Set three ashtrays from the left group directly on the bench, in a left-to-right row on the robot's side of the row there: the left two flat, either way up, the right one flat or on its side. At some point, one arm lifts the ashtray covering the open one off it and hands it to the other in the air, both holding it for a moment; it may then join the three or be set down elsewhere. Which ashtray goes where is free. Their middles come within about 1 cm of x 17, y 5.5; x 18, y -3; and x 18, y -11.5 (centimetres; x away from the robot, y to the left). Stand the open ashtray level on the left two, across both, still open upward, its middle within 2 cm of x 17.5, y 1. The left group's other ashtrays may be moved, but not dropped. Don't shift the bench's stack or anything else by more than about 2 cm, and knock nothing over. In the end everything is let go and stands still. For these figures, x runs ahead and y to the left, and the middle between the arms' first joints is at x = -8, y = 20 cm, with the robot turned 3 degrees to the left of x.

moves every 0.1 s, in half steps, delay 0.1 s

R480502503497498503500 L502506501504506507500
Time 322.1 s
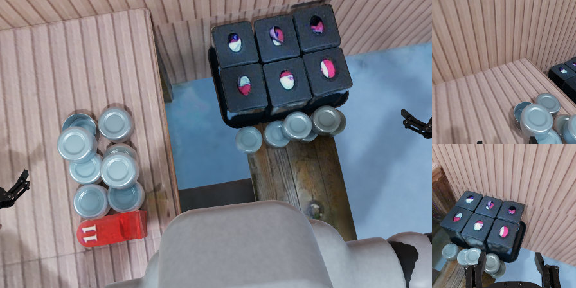C581 R609735306459557571587501550070e596711190 L397732272518557580597501477071e444707162

R461506505493496508500 L504510501510512515500
R422510510487494515500e523484494 L507522498516522524500e494476479
R393512516484492520500e529484500 L509530498521530533500e485468475
R372520510479486523500 L510540495520534537500
R364518514478486525500 L512538495522536538500
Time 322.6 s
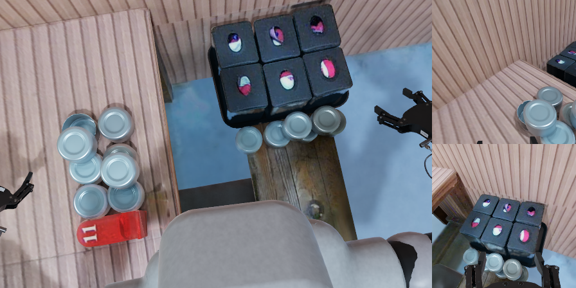C581 R588739308447559561583521552070e599711192 L399737273522548585586532459071e442704160

R363514520480488525500 L509534498525534537500e474496505
R361512519482488526500 L508534502525534537500e467494507
R361510513479488527500e493532550 L511538497522536538500
R360510506477488527500e485532552 L508534500524534538500
R363516497477486522500 L507532504526534539500
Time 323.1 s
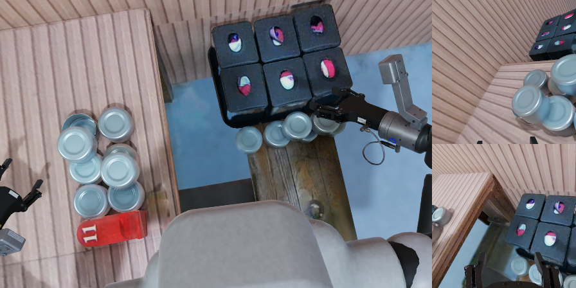C581 R557743310430556545571547552070e598717201 L401744272534539585554566448071e437705163

R362514492476488524500 L507528506526534539500
R364514480472488523500 L505528506527534537500
R364514472470488522500 L505526506528534538500
R367514463471488521500 L521540492528546546500e370402501
R376528446469484514500 L536548484533560556500e384422524
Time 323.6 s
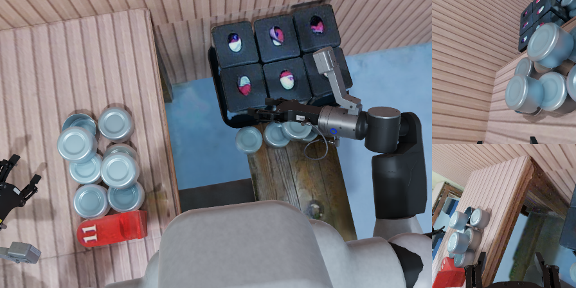C581 R519748304415547523552575541070e591724212 L400750276539535585519587455071e427704169

R381526435467484511500 L551552490536566555500e390436540
R385522432468484509500e493510531 L564556496536570555500e394444554
R386522426468484509500e479512527 L571550498529562542500e409454552
R388522427468486509500 L573540501522552530500e429466548
R388520427467486511500 L556528494512536516500e450472533
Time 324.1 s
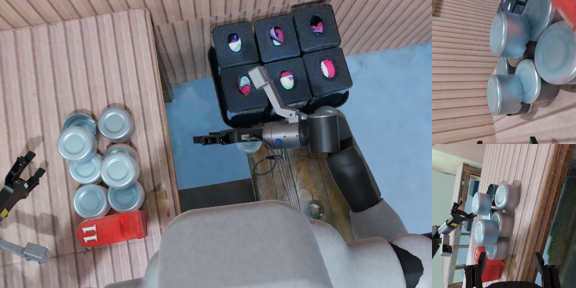C581 R492754288410543500542588523070e589726219 L404758279549534580487594468071e415697173

R386516428467486513500e444516519 L521514494499514504500
R402520444477488508500e459512525
R414522458484492506500
R440518478491496503500
R459516490e505502531 Le482480505
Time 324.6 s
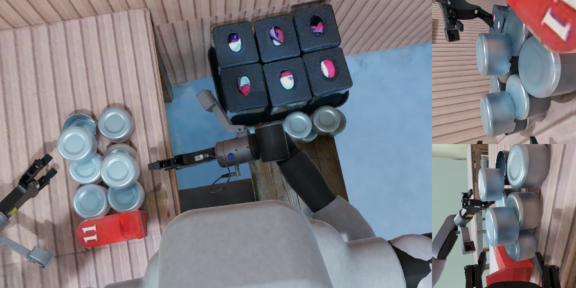C581 R468759274408534483534594506070e578729222 L409761278556535575479594472071e409694177

R482508499e517500526 Le482480505
R499508496 L501504496
hold
hold
hold
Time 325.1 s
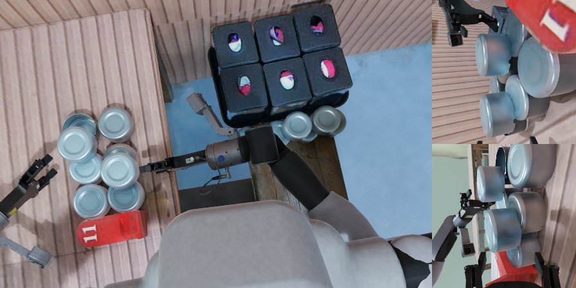C581 R464761273408534482533594506070e578730226 L409761278556535575479594472071e407692177

hold
hold
hold
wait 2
R484502497 L511502514
R469504493 L521504527
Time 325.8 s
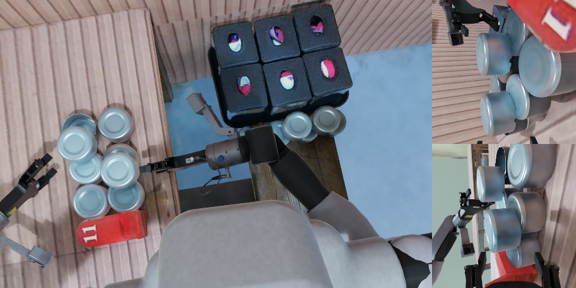C581 R464761273408534482533594506070e578730226 L409761278556535575479594472071e407692177

R459502490e497502524 L527502537
R459504492e503500532 L527502537
R467510492 L525502535e494506515
R467506492 L524502530e491502516
R478500496502500501468 L516504515500502500468
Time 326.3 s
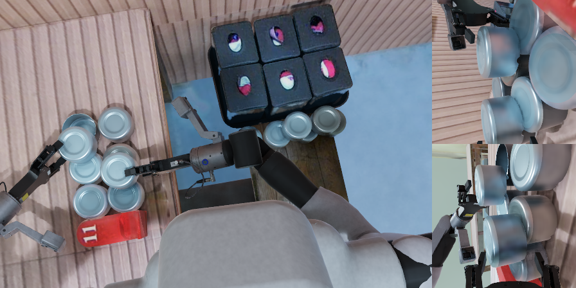C581 R454763271408534482534594506070e576730231 L415763287556535575479594472071e407695180

R492496498500500500468e507500512 L507498506502500499469
R498498499500500500480e511498512 L501498502502500501481
R502502499502498499483 L502500501500500500484
R501502498500500500483 L502500501500500500484
R500502500500500500483 L500500500500500500484
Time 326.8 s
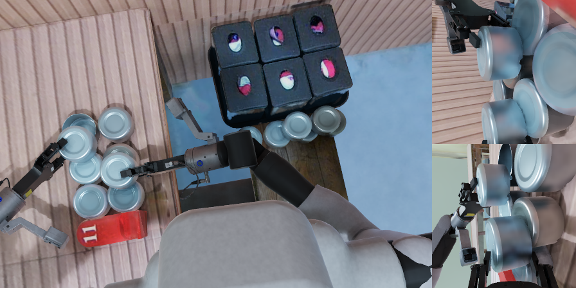C581 R453763271408534482533594507056e576730232 L416762288556534575479594473056e407695181

hold
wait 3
R502484499 L500482500
R504466499 L500466500
R529460515500508500490 L507446504497500497490
R554464531500518500490e552492480 L515436506493498494490
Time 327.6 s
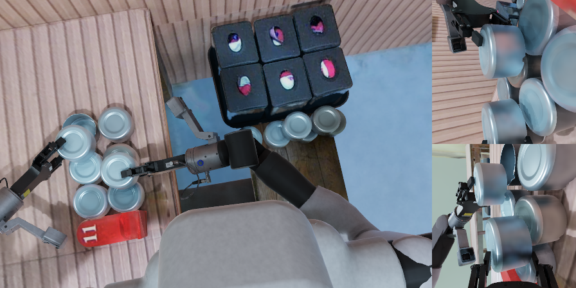C581 R455759271408535483534594506056e578730231 L416758288556535575480594471056e406693179

R589488545499528496490e575484464 L546446520480496482490e479456494
R609506553500532494490 L572462532465492469490e467452511
R617512556498536493490 L590478533460494465490
R618512554498538493490 L594486534461494463490
R618522544500540494490 L596488535459494463490
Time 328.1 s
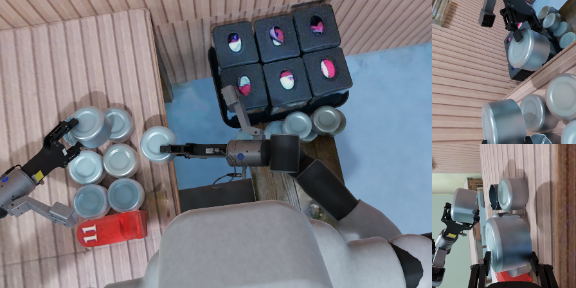C581 R479758285408539509539592496056e593725220 L430748295558540571506585447056e401684180

R619532535498542493490 L593486538458494465490
R616552518496546493490e524456405 L594488534458492465490
R611562506497548495490e505456399 L595488530460490467490
R599578482492550498490 L599490525460490467490
R594590472493550496490 L600490521460488465490e526568518
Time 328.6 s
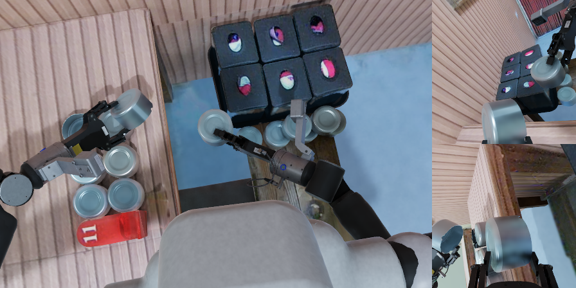C581 R508770293422544545538590479056e600715200 L453747303566546560537550421056e396684191

R580598455493548496490 L602496516458486467490e535574517
R573602451492548498490 L605498512458484467490
R567604445492548498490 L605502504459486469490
R568602447492548498490 L606508496457486470490
R563600450494546498490 L605512492456486472490
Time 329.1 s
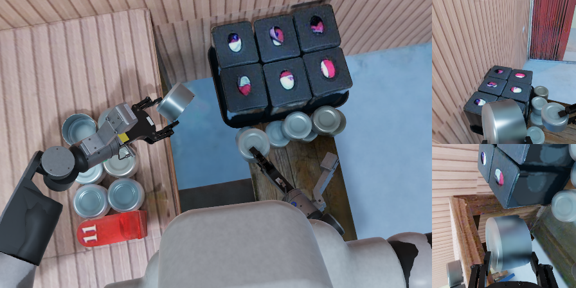C581 R529795284450548572528588461056e590709184 L479750305571550550557501418056e405701196

R561600456495544496490 L604512487458486473490
R542592471496534499490 L603514485459486475490
R529580488498524499490 L601518482459486477490e586566507
R515574505500514500490e483544549 L602518480457488475490e597564504
R504570514500508500490e490546562 L602518480456486474490
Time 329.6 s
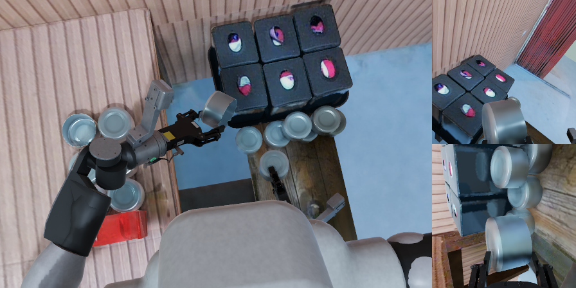C581 R541819275475552582516586451056e576714185 L504756301576552539563458435056e422717200

R496566522 L591520481461486478490
R494566525 L587516482465488479490
R491550522 L561514485474492484490
R494534519 L542506492483494489490
R496514513 L518504497491496495490
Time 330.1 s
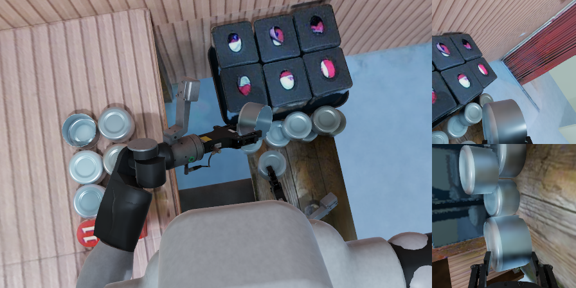C581 R541835277476552582516585450056e572724200 L523760297580550531559431459056e443727200

R497502510e504506514 L507498498e494500505
R496496507e507502506 Le486498504
R496496505
R498496506
R500496506
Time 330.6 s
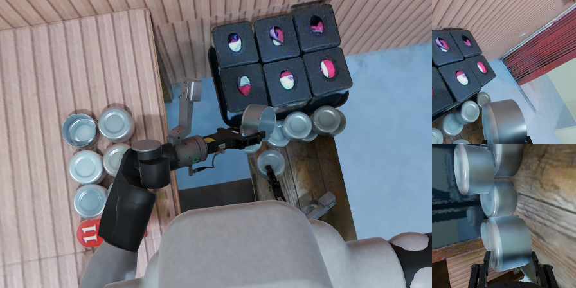C581 R541836278477552582515585450056e572725203 L525761296581550531559429462056e444727199

R500496506
R501498504
hold
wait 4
R496510505
R495522511
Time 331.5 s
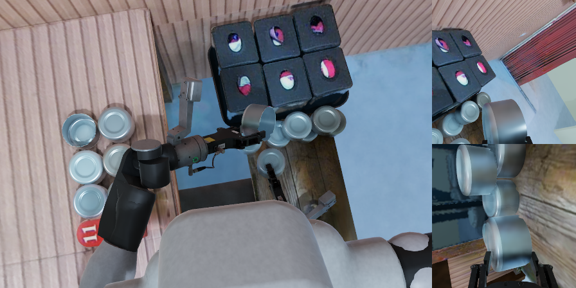C581 R541836279477552582515586451056e572726204 L525761296581550531559429461056e444727200

R490524514
R489524516
R492520512
R493516510
R494508505
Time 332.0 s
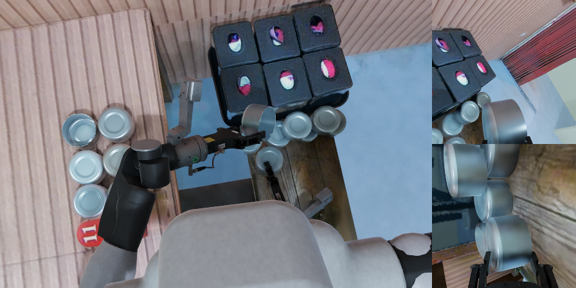C581 R540842281477552582516586451056e568729213 L525761296581550531559429461056e444727200

R495504503
R496498499499500502514
R496494499499500502509
R499496498500500500506
R500502494
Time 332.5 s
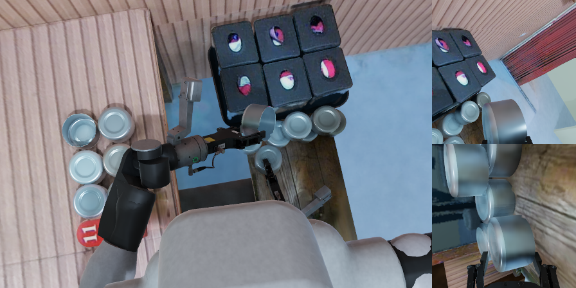C581 R540841283476551583515586451064e567729215 L525761296581550531559429461056e444727200

R499502496
Re508500500
hold
R496500499
hold
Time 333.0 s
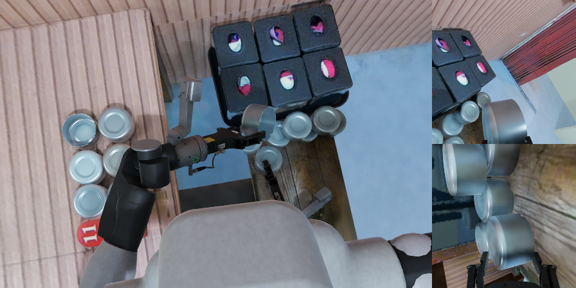C581 R540842282476551582516586451064e568729215 L525761296581550531559429461056e444727200

hold
hold
hold
hold
hold
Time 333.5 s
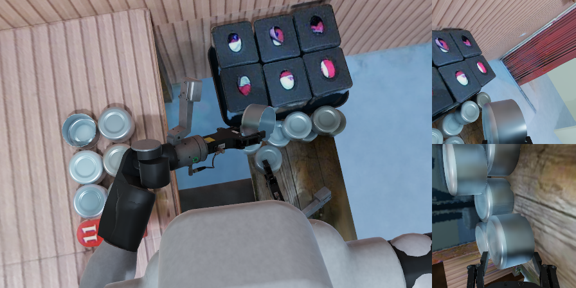C581 R539841282476551583515586451064e568729215 L525761296581550531559429461056e444727200

hold
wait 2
R503500490
R506500481
R509494471
R510486465
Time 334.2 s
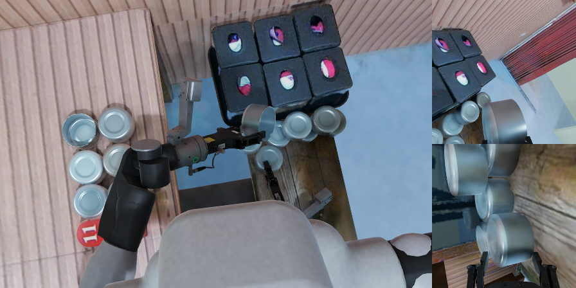C581 R540841280477551583515586452064e570728212 L525761296581550531559429461056e444727200

R510464465502498499500
R510444465506494495500
R510430486520480487500
R508422509533468479500e560482480
R509424526537466475493
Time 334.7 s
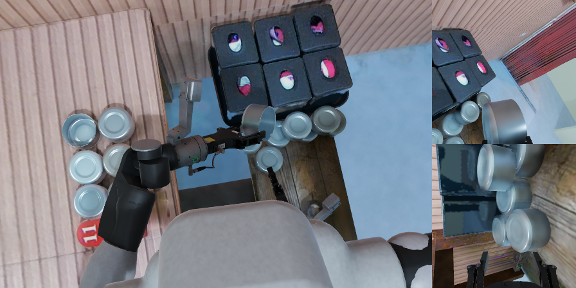C581 R542828277472543586526589464064e578723201 L525761296581550531559429461056e444727200

R505424526538464476493
R507424527538464476493
R508426528538464476500
R508424528538464476494
R508426529539464474500
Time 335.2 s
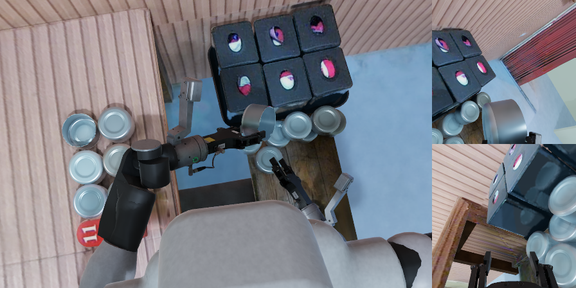C581 R544808285451520584551586509055e593720203 L525761296581550531559429461056e444727200

R507424531541464475494
R507424531540464477500
R509422534540464477494e548478523
R509422534539464474500e547476524
R514422538541468475494
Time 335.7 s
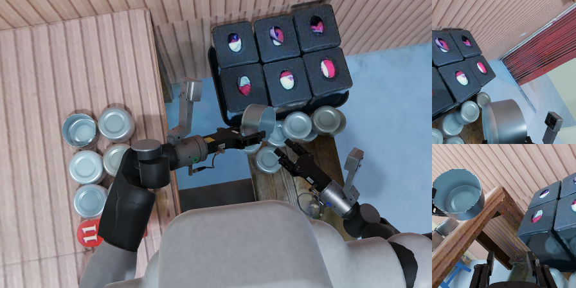C581 R545788292427506568557561556047e607715210 L525761296581550531559429461056e444727200

R511424534541466475500
R508422536540464477495
R509420538540464477500
R506422537541466475494
R501422538541466475495
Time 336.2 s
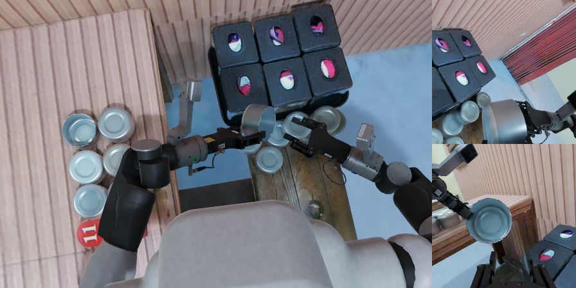C581 R546767301408505540540518590038e619708220 L525761296581550531559429461056e444727200

R481440536530476484494
R463458535520484489500e498506522
R458478521507492496500e487516509
R466484517
R481496507
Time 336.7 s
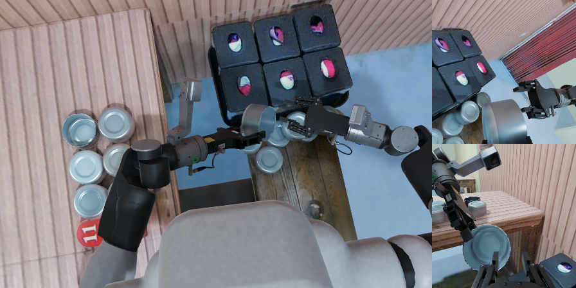C581 R540758308405508529529500596033e622706227 L525761296581550531559429461056e444727200

R491498502
hold
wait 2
R483510501500500500495
R469518505500502500495
R464516508499502502489
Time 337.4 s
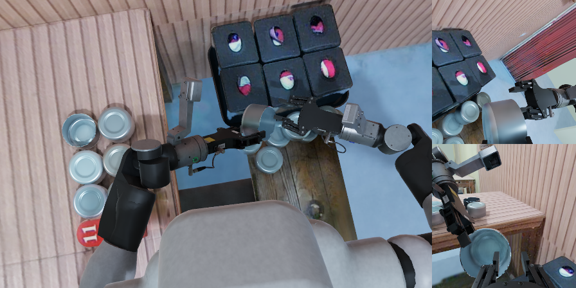C581 R536759309405508529529500596029e620708227 L525761296581550531559429461056e444727200

R466510511499500502491
R481506509500500500474
R494502505500500500478
R502502501500500500490
R502502501500502500494
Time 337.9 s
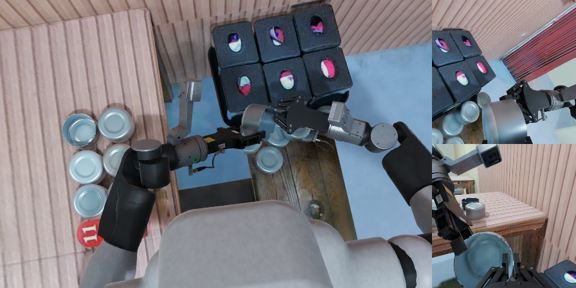C581 R531760310404507529529500596007e617711228 L525761296581550531559429461056e444727200

R502502501500502500494
R502502501500500500494
hold
hold
hold
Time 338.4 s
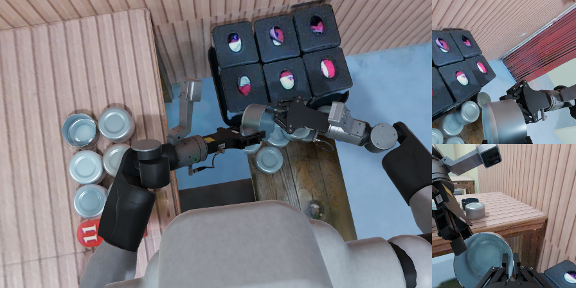C581 R531760310405507529529500596007e617711228 L525761296581550531559429461056e444727200

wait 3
L502500501500500500516
L502500501500500500516
L499500502500500500512
hold
hold
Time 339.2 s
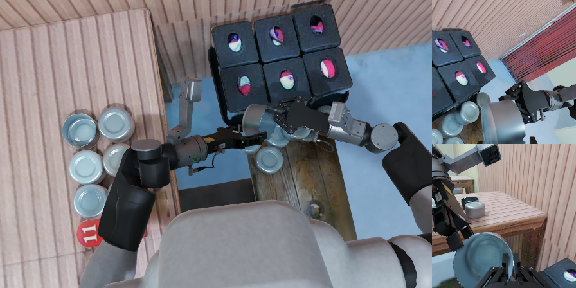C581 R531761310405508529529500596007e617711228 L525760296581550531559429461070e444727199

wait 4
L485490494
L470482487
R518506497 L445472482501502502500
R535514494 L425464478503506505500e427474485
R557528492497504497494 L401468498514518517500e382458523
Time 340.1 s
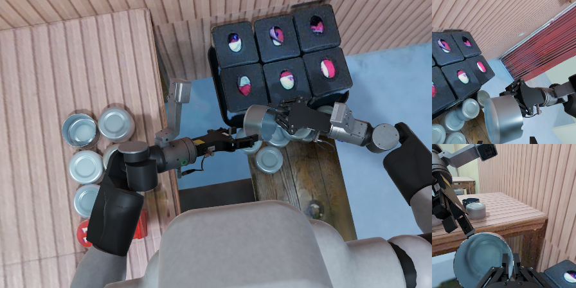C581 R533761309404507528529500596007e617711228 L517755294582549530558429460070e437724199

R565536486495506496494 L385478514523530528500
R568554476483520487494 L376478532528538533500
R564568473473532477494 L377484536529540536500
R554572458466536473494 L372486539531540536500
R547572455462540472494 L373486535529542536500
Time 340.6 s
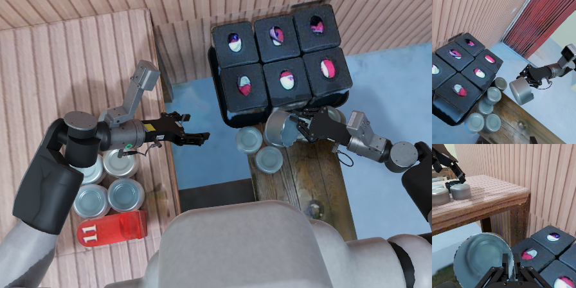C581 R550775307415525547550509586007e622704220 L487749298575564516553457427070e406705212

R541572452462538472494e512462433 L367494533527540535500
R541570454462538472494e500472437 L366498531528538533500
R544566459464542473494 L376510517522532530500
R540566458464542473494 L387518508518526524500
R539566460464542475494 L397532496513520519500
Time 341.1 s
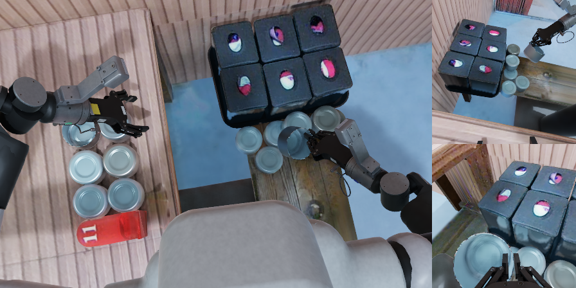C581 R562792299445559559579515559007e624697207 L458749304561578510533486407070e395688219

R536564463466542475494 L401542489510516515500
R537566465466542473494 L411546482507512512500
R533568466466542475494 L418546482505510510500
R520572481474534482494 L440534484504508507500
R511578493481526486494e430564502 L460524488502504507500e492480498
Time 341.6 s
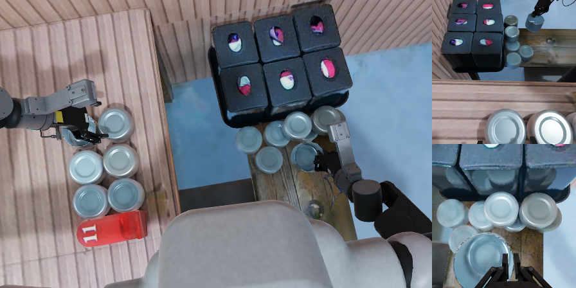C581 R574812289488587548598504518007e614705202 L435759302553584511520499402070e392683216

R506580500488516492494e440558513 L479512492e493480502
R495578509494508498494 L489502495
R497578512
R492576512
R493558508
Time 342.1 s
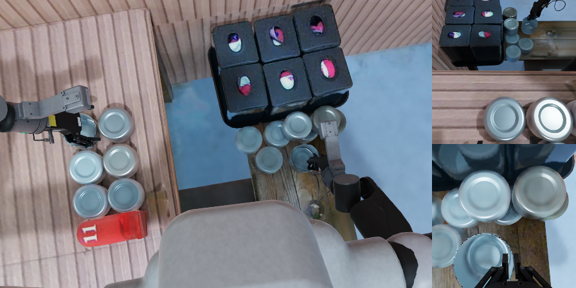C581 R575830290495590543599501511007e603716206 L433760301552585510520500402070e391681216

R494542507
R496522505
R498508499 Le496490505
Le496490505
R497502497
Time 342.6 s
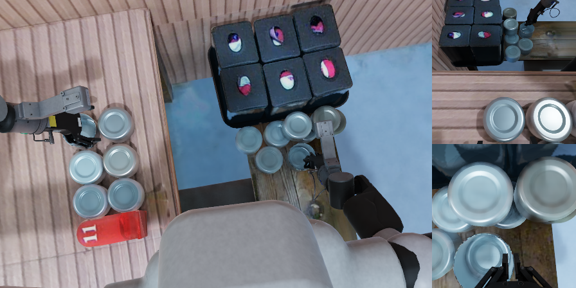C581 R574837292495590543599501510007e600720210 L433760301552585510520500402070e391680216

R497502497
R497502497
hold
hold
hold
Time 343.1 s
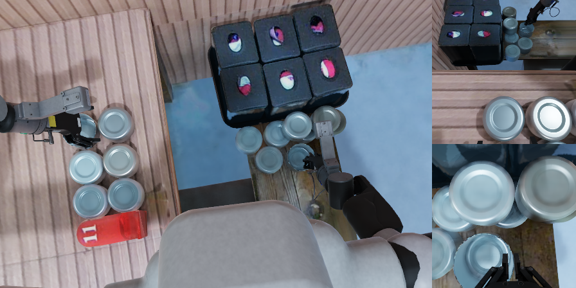C581 R574837291495590543599501511007e599720210 L433760301551585510519500402070e391680216

hold
R496514507 L501518502
R491528516501500496494 L503534503
R491528516 L508544502
R493524510 L508546500
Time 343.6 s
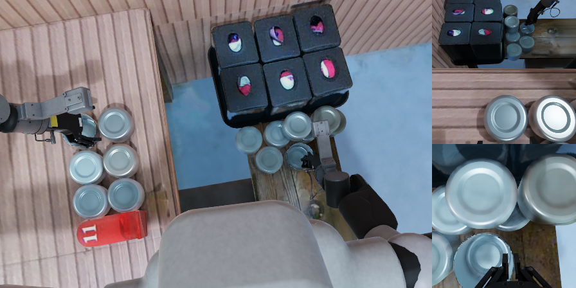C581 R573841293496590543599499511007e597722213 L433765301551585511520501402070e391681217

R499512504 L510542501
R500500500 L500500500
R500500500 L500500500
L496504505
L502508501
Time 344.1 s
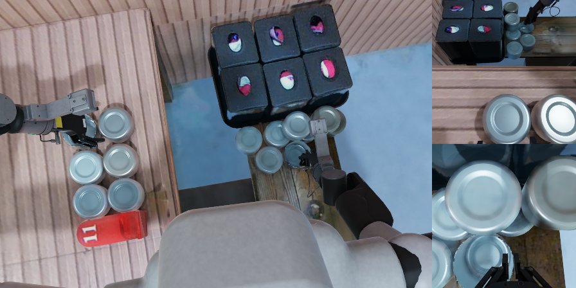C581 R572842294496590543599499511007e596723214 L433769302551585511520500402070e393684218

L502504499
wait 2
L505516497
L509528497
R501502498500500500515 L520520497
R500502500500500500515 L524508503
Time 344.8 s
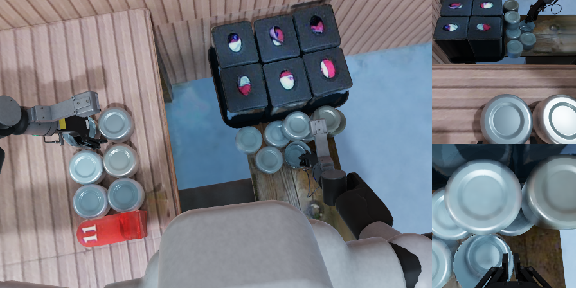C581 R572842294496590543599499511008e596723214 L434772302551585511520500402070e393686219

R500500500500500500512 L535502515
L546500522
L546498522
L538498520
L520498510
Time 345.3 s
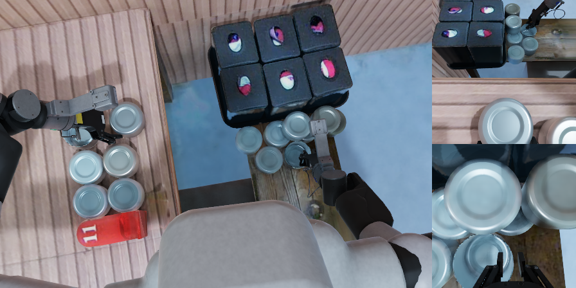C581 R573842294496590543599499511020e596723214 L443773305551585510520500402070e395689222

L507498504
hold
hold
R501482498 L520498504
R501462496 L538498505
R500442492499500502500 L557498506
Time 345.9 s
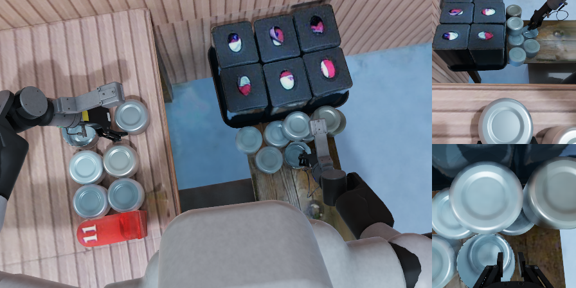C581 R572838294496590543599500511020e598721212 L448773307551585510520500402070e396691224

R495428490499498504500 L558500507
R474406488494496513500 L548498506
R458388487489494522500 L536498505
R448378493490492526500 L528498504
R445378494490490526500e517476472 L529498502
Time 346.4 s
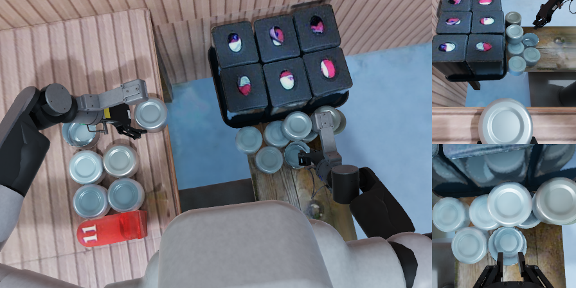C581 R564817291483591537598513513020e605715205 L458773308551585510520500402070e398693226

R431388507486490531506e502494492 L504486501
R419396520484492539506 L480474498
R409408540484490541513 L445460496502496499500
R402418550483488543510 L425454494503494497500
R394428562482488547516 L395468489504480495482
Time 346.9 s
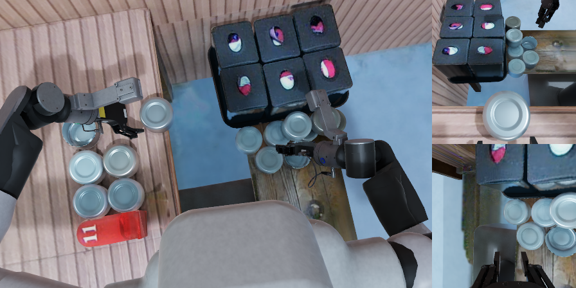C581 R543791292450585518586548517031e605716209 L454767307553584511520500402070e396690223

R391438566482488547512e485532612 L376480488505468489482
R388442567482488547517e486522623 L362494480503462488473
R396448563481486544512 L362498480503460488482
R392450560481488544516 L381502479503466490479
R391452557481488542511 L399502482502472492487
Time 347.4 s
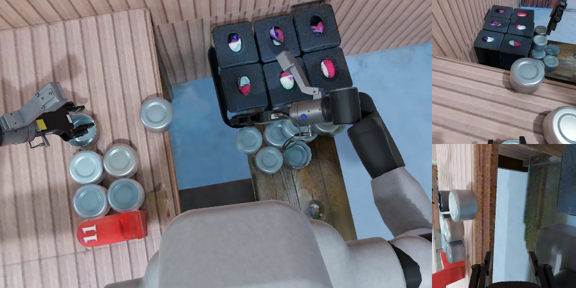C581 R511774307415552494551585510058e598722238 L422762304556576534550501413033e390676210

R404466542486490531511e463492604 L431502488502480494489
R417482532492492521506e465488581 L451502490501486498494
R426504511495494511500 L479500494
R429516502 L490500497e502508494
R443514494 Le503510497
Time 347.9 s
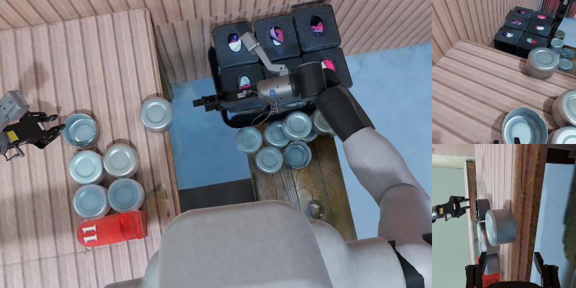C581 R491771312407535486534594505068e590722256 L412762302554574540559501419022e389672206

R460510494e490494518
R482506499e503492518
R500506500
R503502505
hold
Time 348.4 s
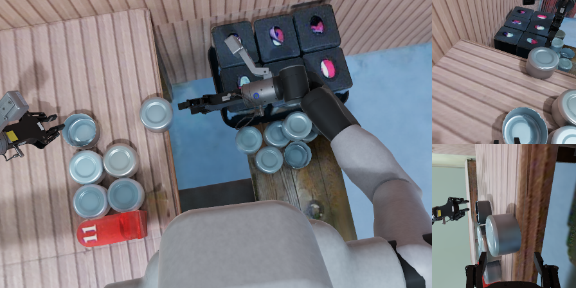C581 R484772311407534485534594505068e586722258 L411762302554574540559501419022e389673206

hold
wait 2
R488504497 L508510507
R476508491 L517522513
R465506490 L523528519
R464506489e488498511 L523530519
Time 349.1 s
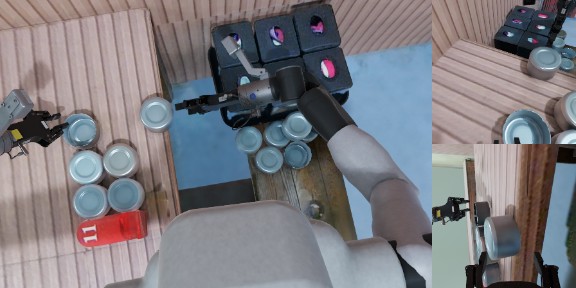C581 R481774310407535485534594505068e585722259 L414765304554574540559500419022e390677207

R465506492e492496514 L518526516
R469506493 L514524510
R470504495 L508524509
R468500495 L507522506
R482500499499500502470 L505512506500500500479
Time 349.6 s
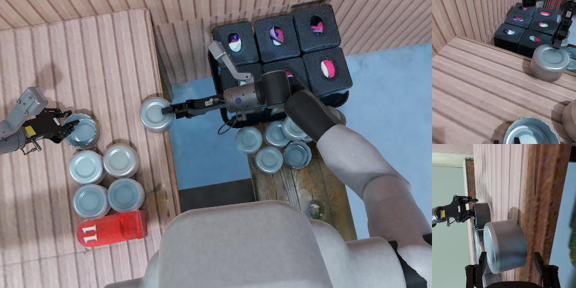C581 R474775309407535485534594505068e582722260 L417771307554574540559500419022e392683209

R492498500499500502470e502496507 L501504502500502500479
R498500501500500500481 L499500502500502500490
R502502501501500498483 L500500500500500500493
R502502501500502500483 L500500500500500500493
R502502501500500500483 L500500500500500500493
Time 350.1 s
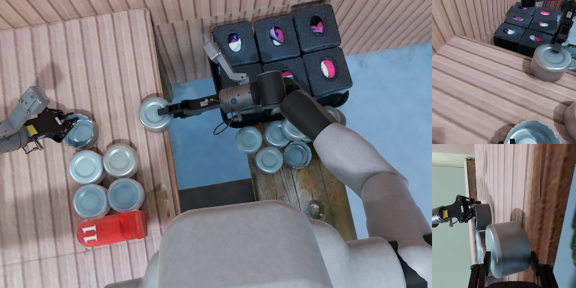C581 R472775309407534485534594505056e581722262 L418772307555573540559500419009e393685210

hold
hold
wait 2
R510486501 L499482502
R518472501 L498464506
R552466501500516500490 L502436515
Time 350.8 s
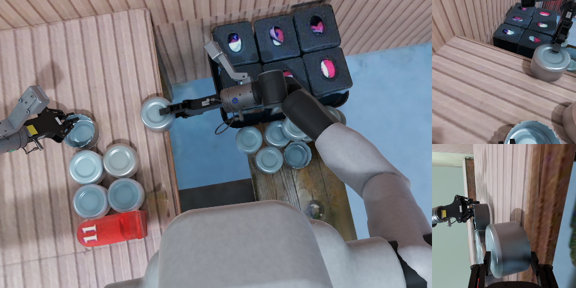C581 R473774309408535485535594505056e583722259 L418771307555574539559499419009e392683210

R580470499501530498490 L508420521
R615486491498542493490e609492386 L551432524
R631490487498550493490e611476372 L590454521
R641506475497552491490 L625474516
R639518468494552492490 L633484517
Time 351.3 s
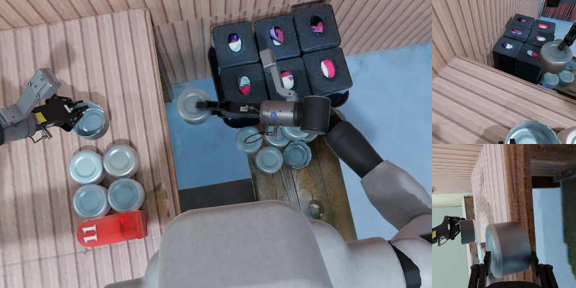C581 R499769310410540518539592493056e604720237 L430757312554574540560500420009e391680209

R630532462493550494490 L642488515e523562513
R623542457495548494490 L640488514e532576518
R616554453493546496490e509458386 L642492515
R610560452493546496490e490466395 L641500511
R606564452494548498490 L641510504503504497493
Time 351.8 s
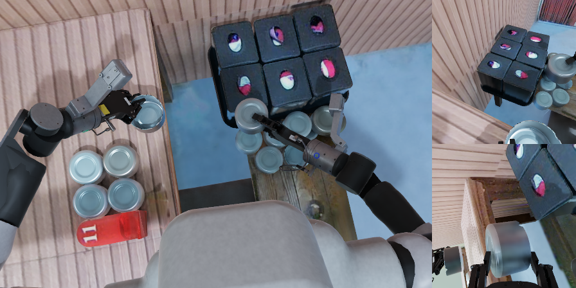C581 R531779303429546553537589473056e615708209 L463757315554574540560500420009e398694214

R603570449492546498490 L638516499503504497493
R602574451492546498490 L633526494501504498493
R602570453494546498490 L628532492e574572526
R604572454494546498490 L620540488501504498493e576566517
R603572456494544498490 L618548481499504496493
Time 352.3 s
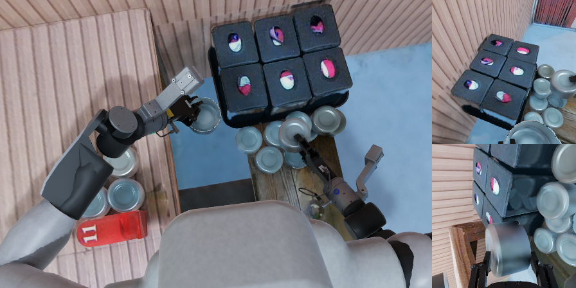C581 R561798291461551577522586455056e606705191 L498765314554574540558502418009e414712222

R602572457494544498490e437516465 L612558475499504498493
R600570459495544496490e435522474 L608564474499504498493
R575570472497536497490 L607566471499506498493
R555568489498526499490 L603568470
R531566507502516501490 L603568470498504499493e582532497
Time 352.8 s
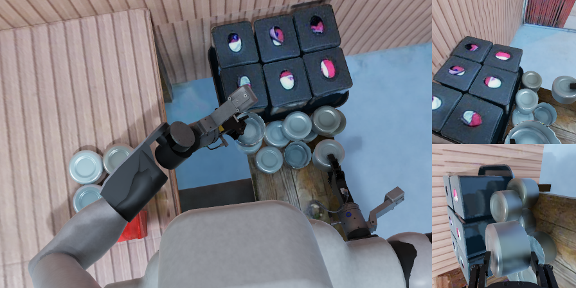C581 R581815282486555582509583446056e595709187 L523780309556573538555501416009e431722225

R517566513502510501490 L603570468
R503568520 L598570471499504498493
R495566524 L588574472
R493550523 L561574478
R494534519 L543572482498502499493
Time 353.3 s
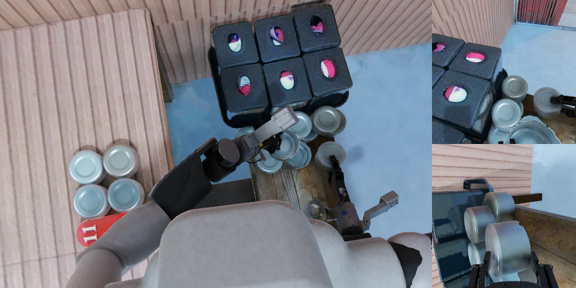C581 R585832284492555583506583445056e589720199 L546798303558573536552501415009e450728226

R494514513 L520574487
R494502507 L511574493
R494496505 L504574495
R495498503 L502572494
R495498503 L501556496
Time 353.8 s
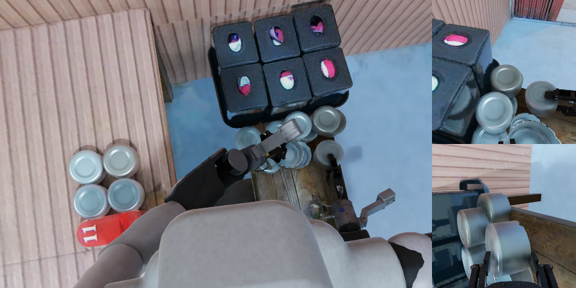C581 R585836285492555583506583445056e587723204 L550817299559573535552500414008e460728228

R494496505 L501540498
R497498503 L501516502
L501504502
L503496503
L503496503
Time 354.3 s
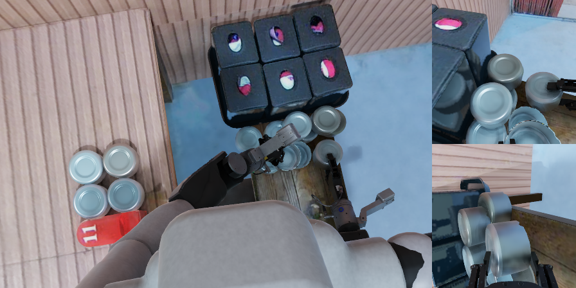C581 R585836286492555583506584446056e587723205 L550825298558574535552500414008e465728230

L503496503
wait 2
R500514508 L503514505
R497530516 L506528508
R495530517 L503530505
R495524515 L501522502
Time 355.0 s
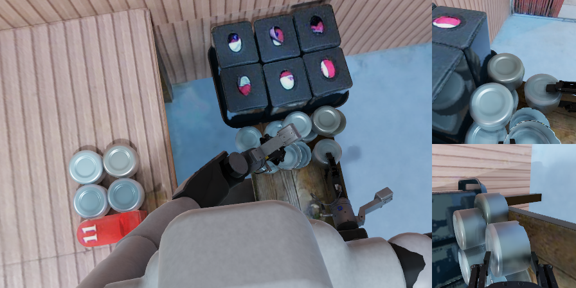C581 R584839287492554584506584446056e585725209 L551828299558573535552500414008e469727232

R500514508 L499512502
R499504504 L499504502
R499500502500500500514 L498502501499500502514
R500498500500500500509 L498502499499500502514
R501498498498500499506 L498502499500500500511
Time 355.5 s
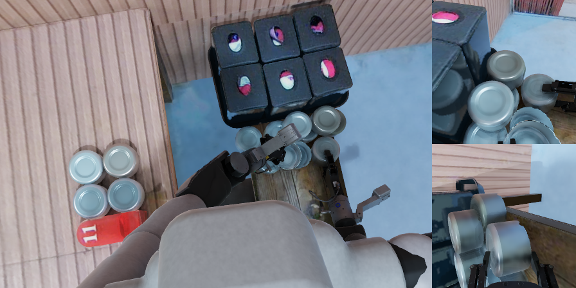C581 R584841289492554584505584446061e583727215 L552830300558573535552500414014e472726234

hold
R504500495
R506502495
R505502497
R505502497
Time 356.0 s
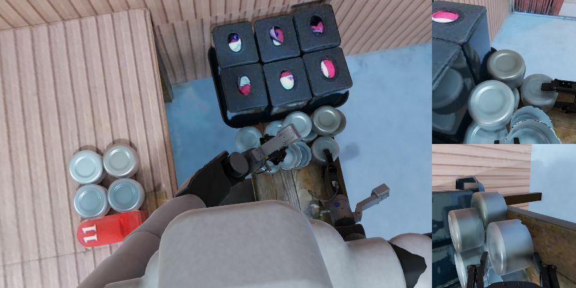C581 R583841289491555583505584446064e584727214 L551830300558573535552500414020e472726234

hold
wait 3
R502500492 L500482500
R503500482 L500466500
R504494474 L494452498
R503488470 L488446497
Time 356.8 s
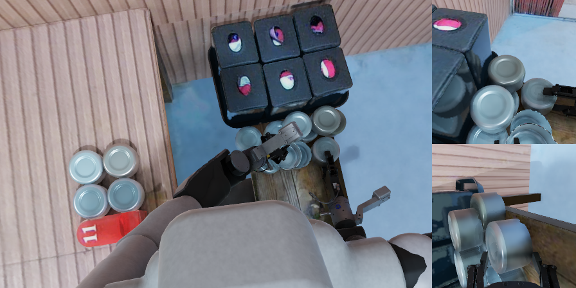C581 R584841287492555583506584446064e584726212 L552825300558574535552500414020e467727232

R502468465 L476424495
R503452461 L466408494
R504440459 L466410496
R503434463 L470420495
R502446471 L478444496
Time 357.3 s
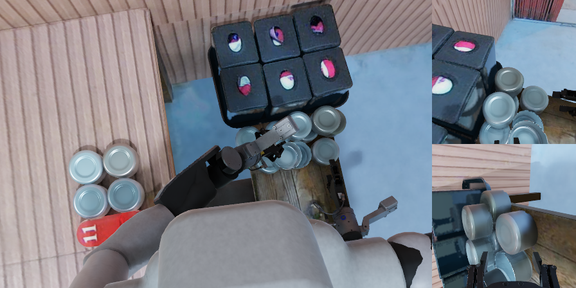C581 R585830280492555583506584446064e588719197 L545805299558574535552500414020e452728225

R502462478 L485464495
R502482488 L491486495
R499494496 L495498496
L497502497
L497502497
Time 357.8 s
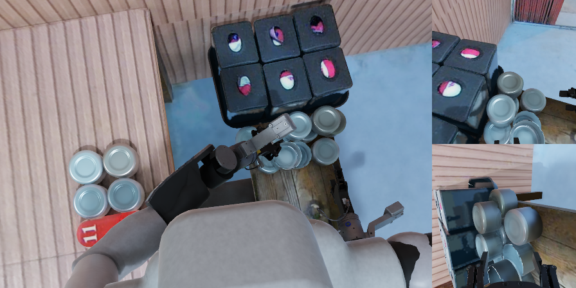C581 R585824277492555583506584446064e591713189 L543798299558573536552501414020e447728223

L497502497
L497504497
L499502498
L498502499
hold
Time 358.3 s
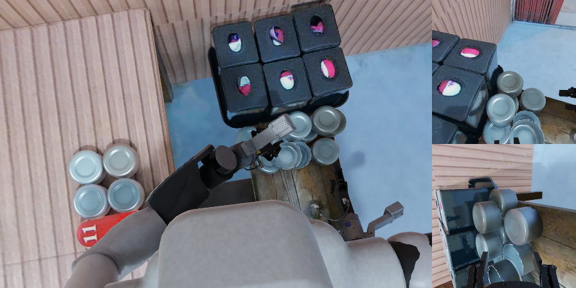C581 R585824277492555583506584445064e591713189 L543798299558573535552500414020e447728223

hold
hold
hold
hold
hold
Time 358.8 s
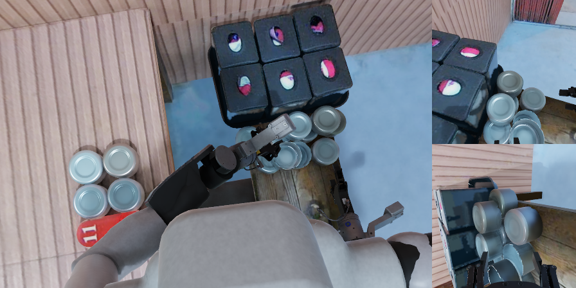C581 R585824277492555583506584445064e591713189 L543798299558573535552500414020e447728223

hold
hold
hold
hold
hold
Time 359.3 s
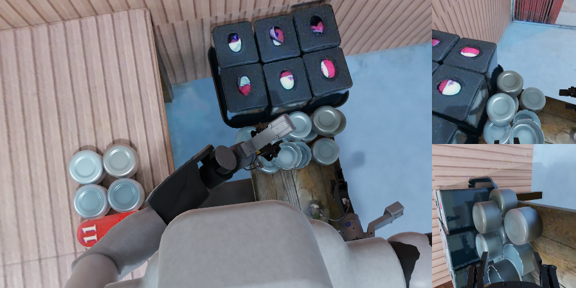C581 R585824277492555583506584445064e591713189 L543798299558573535552500414020e447728223

done
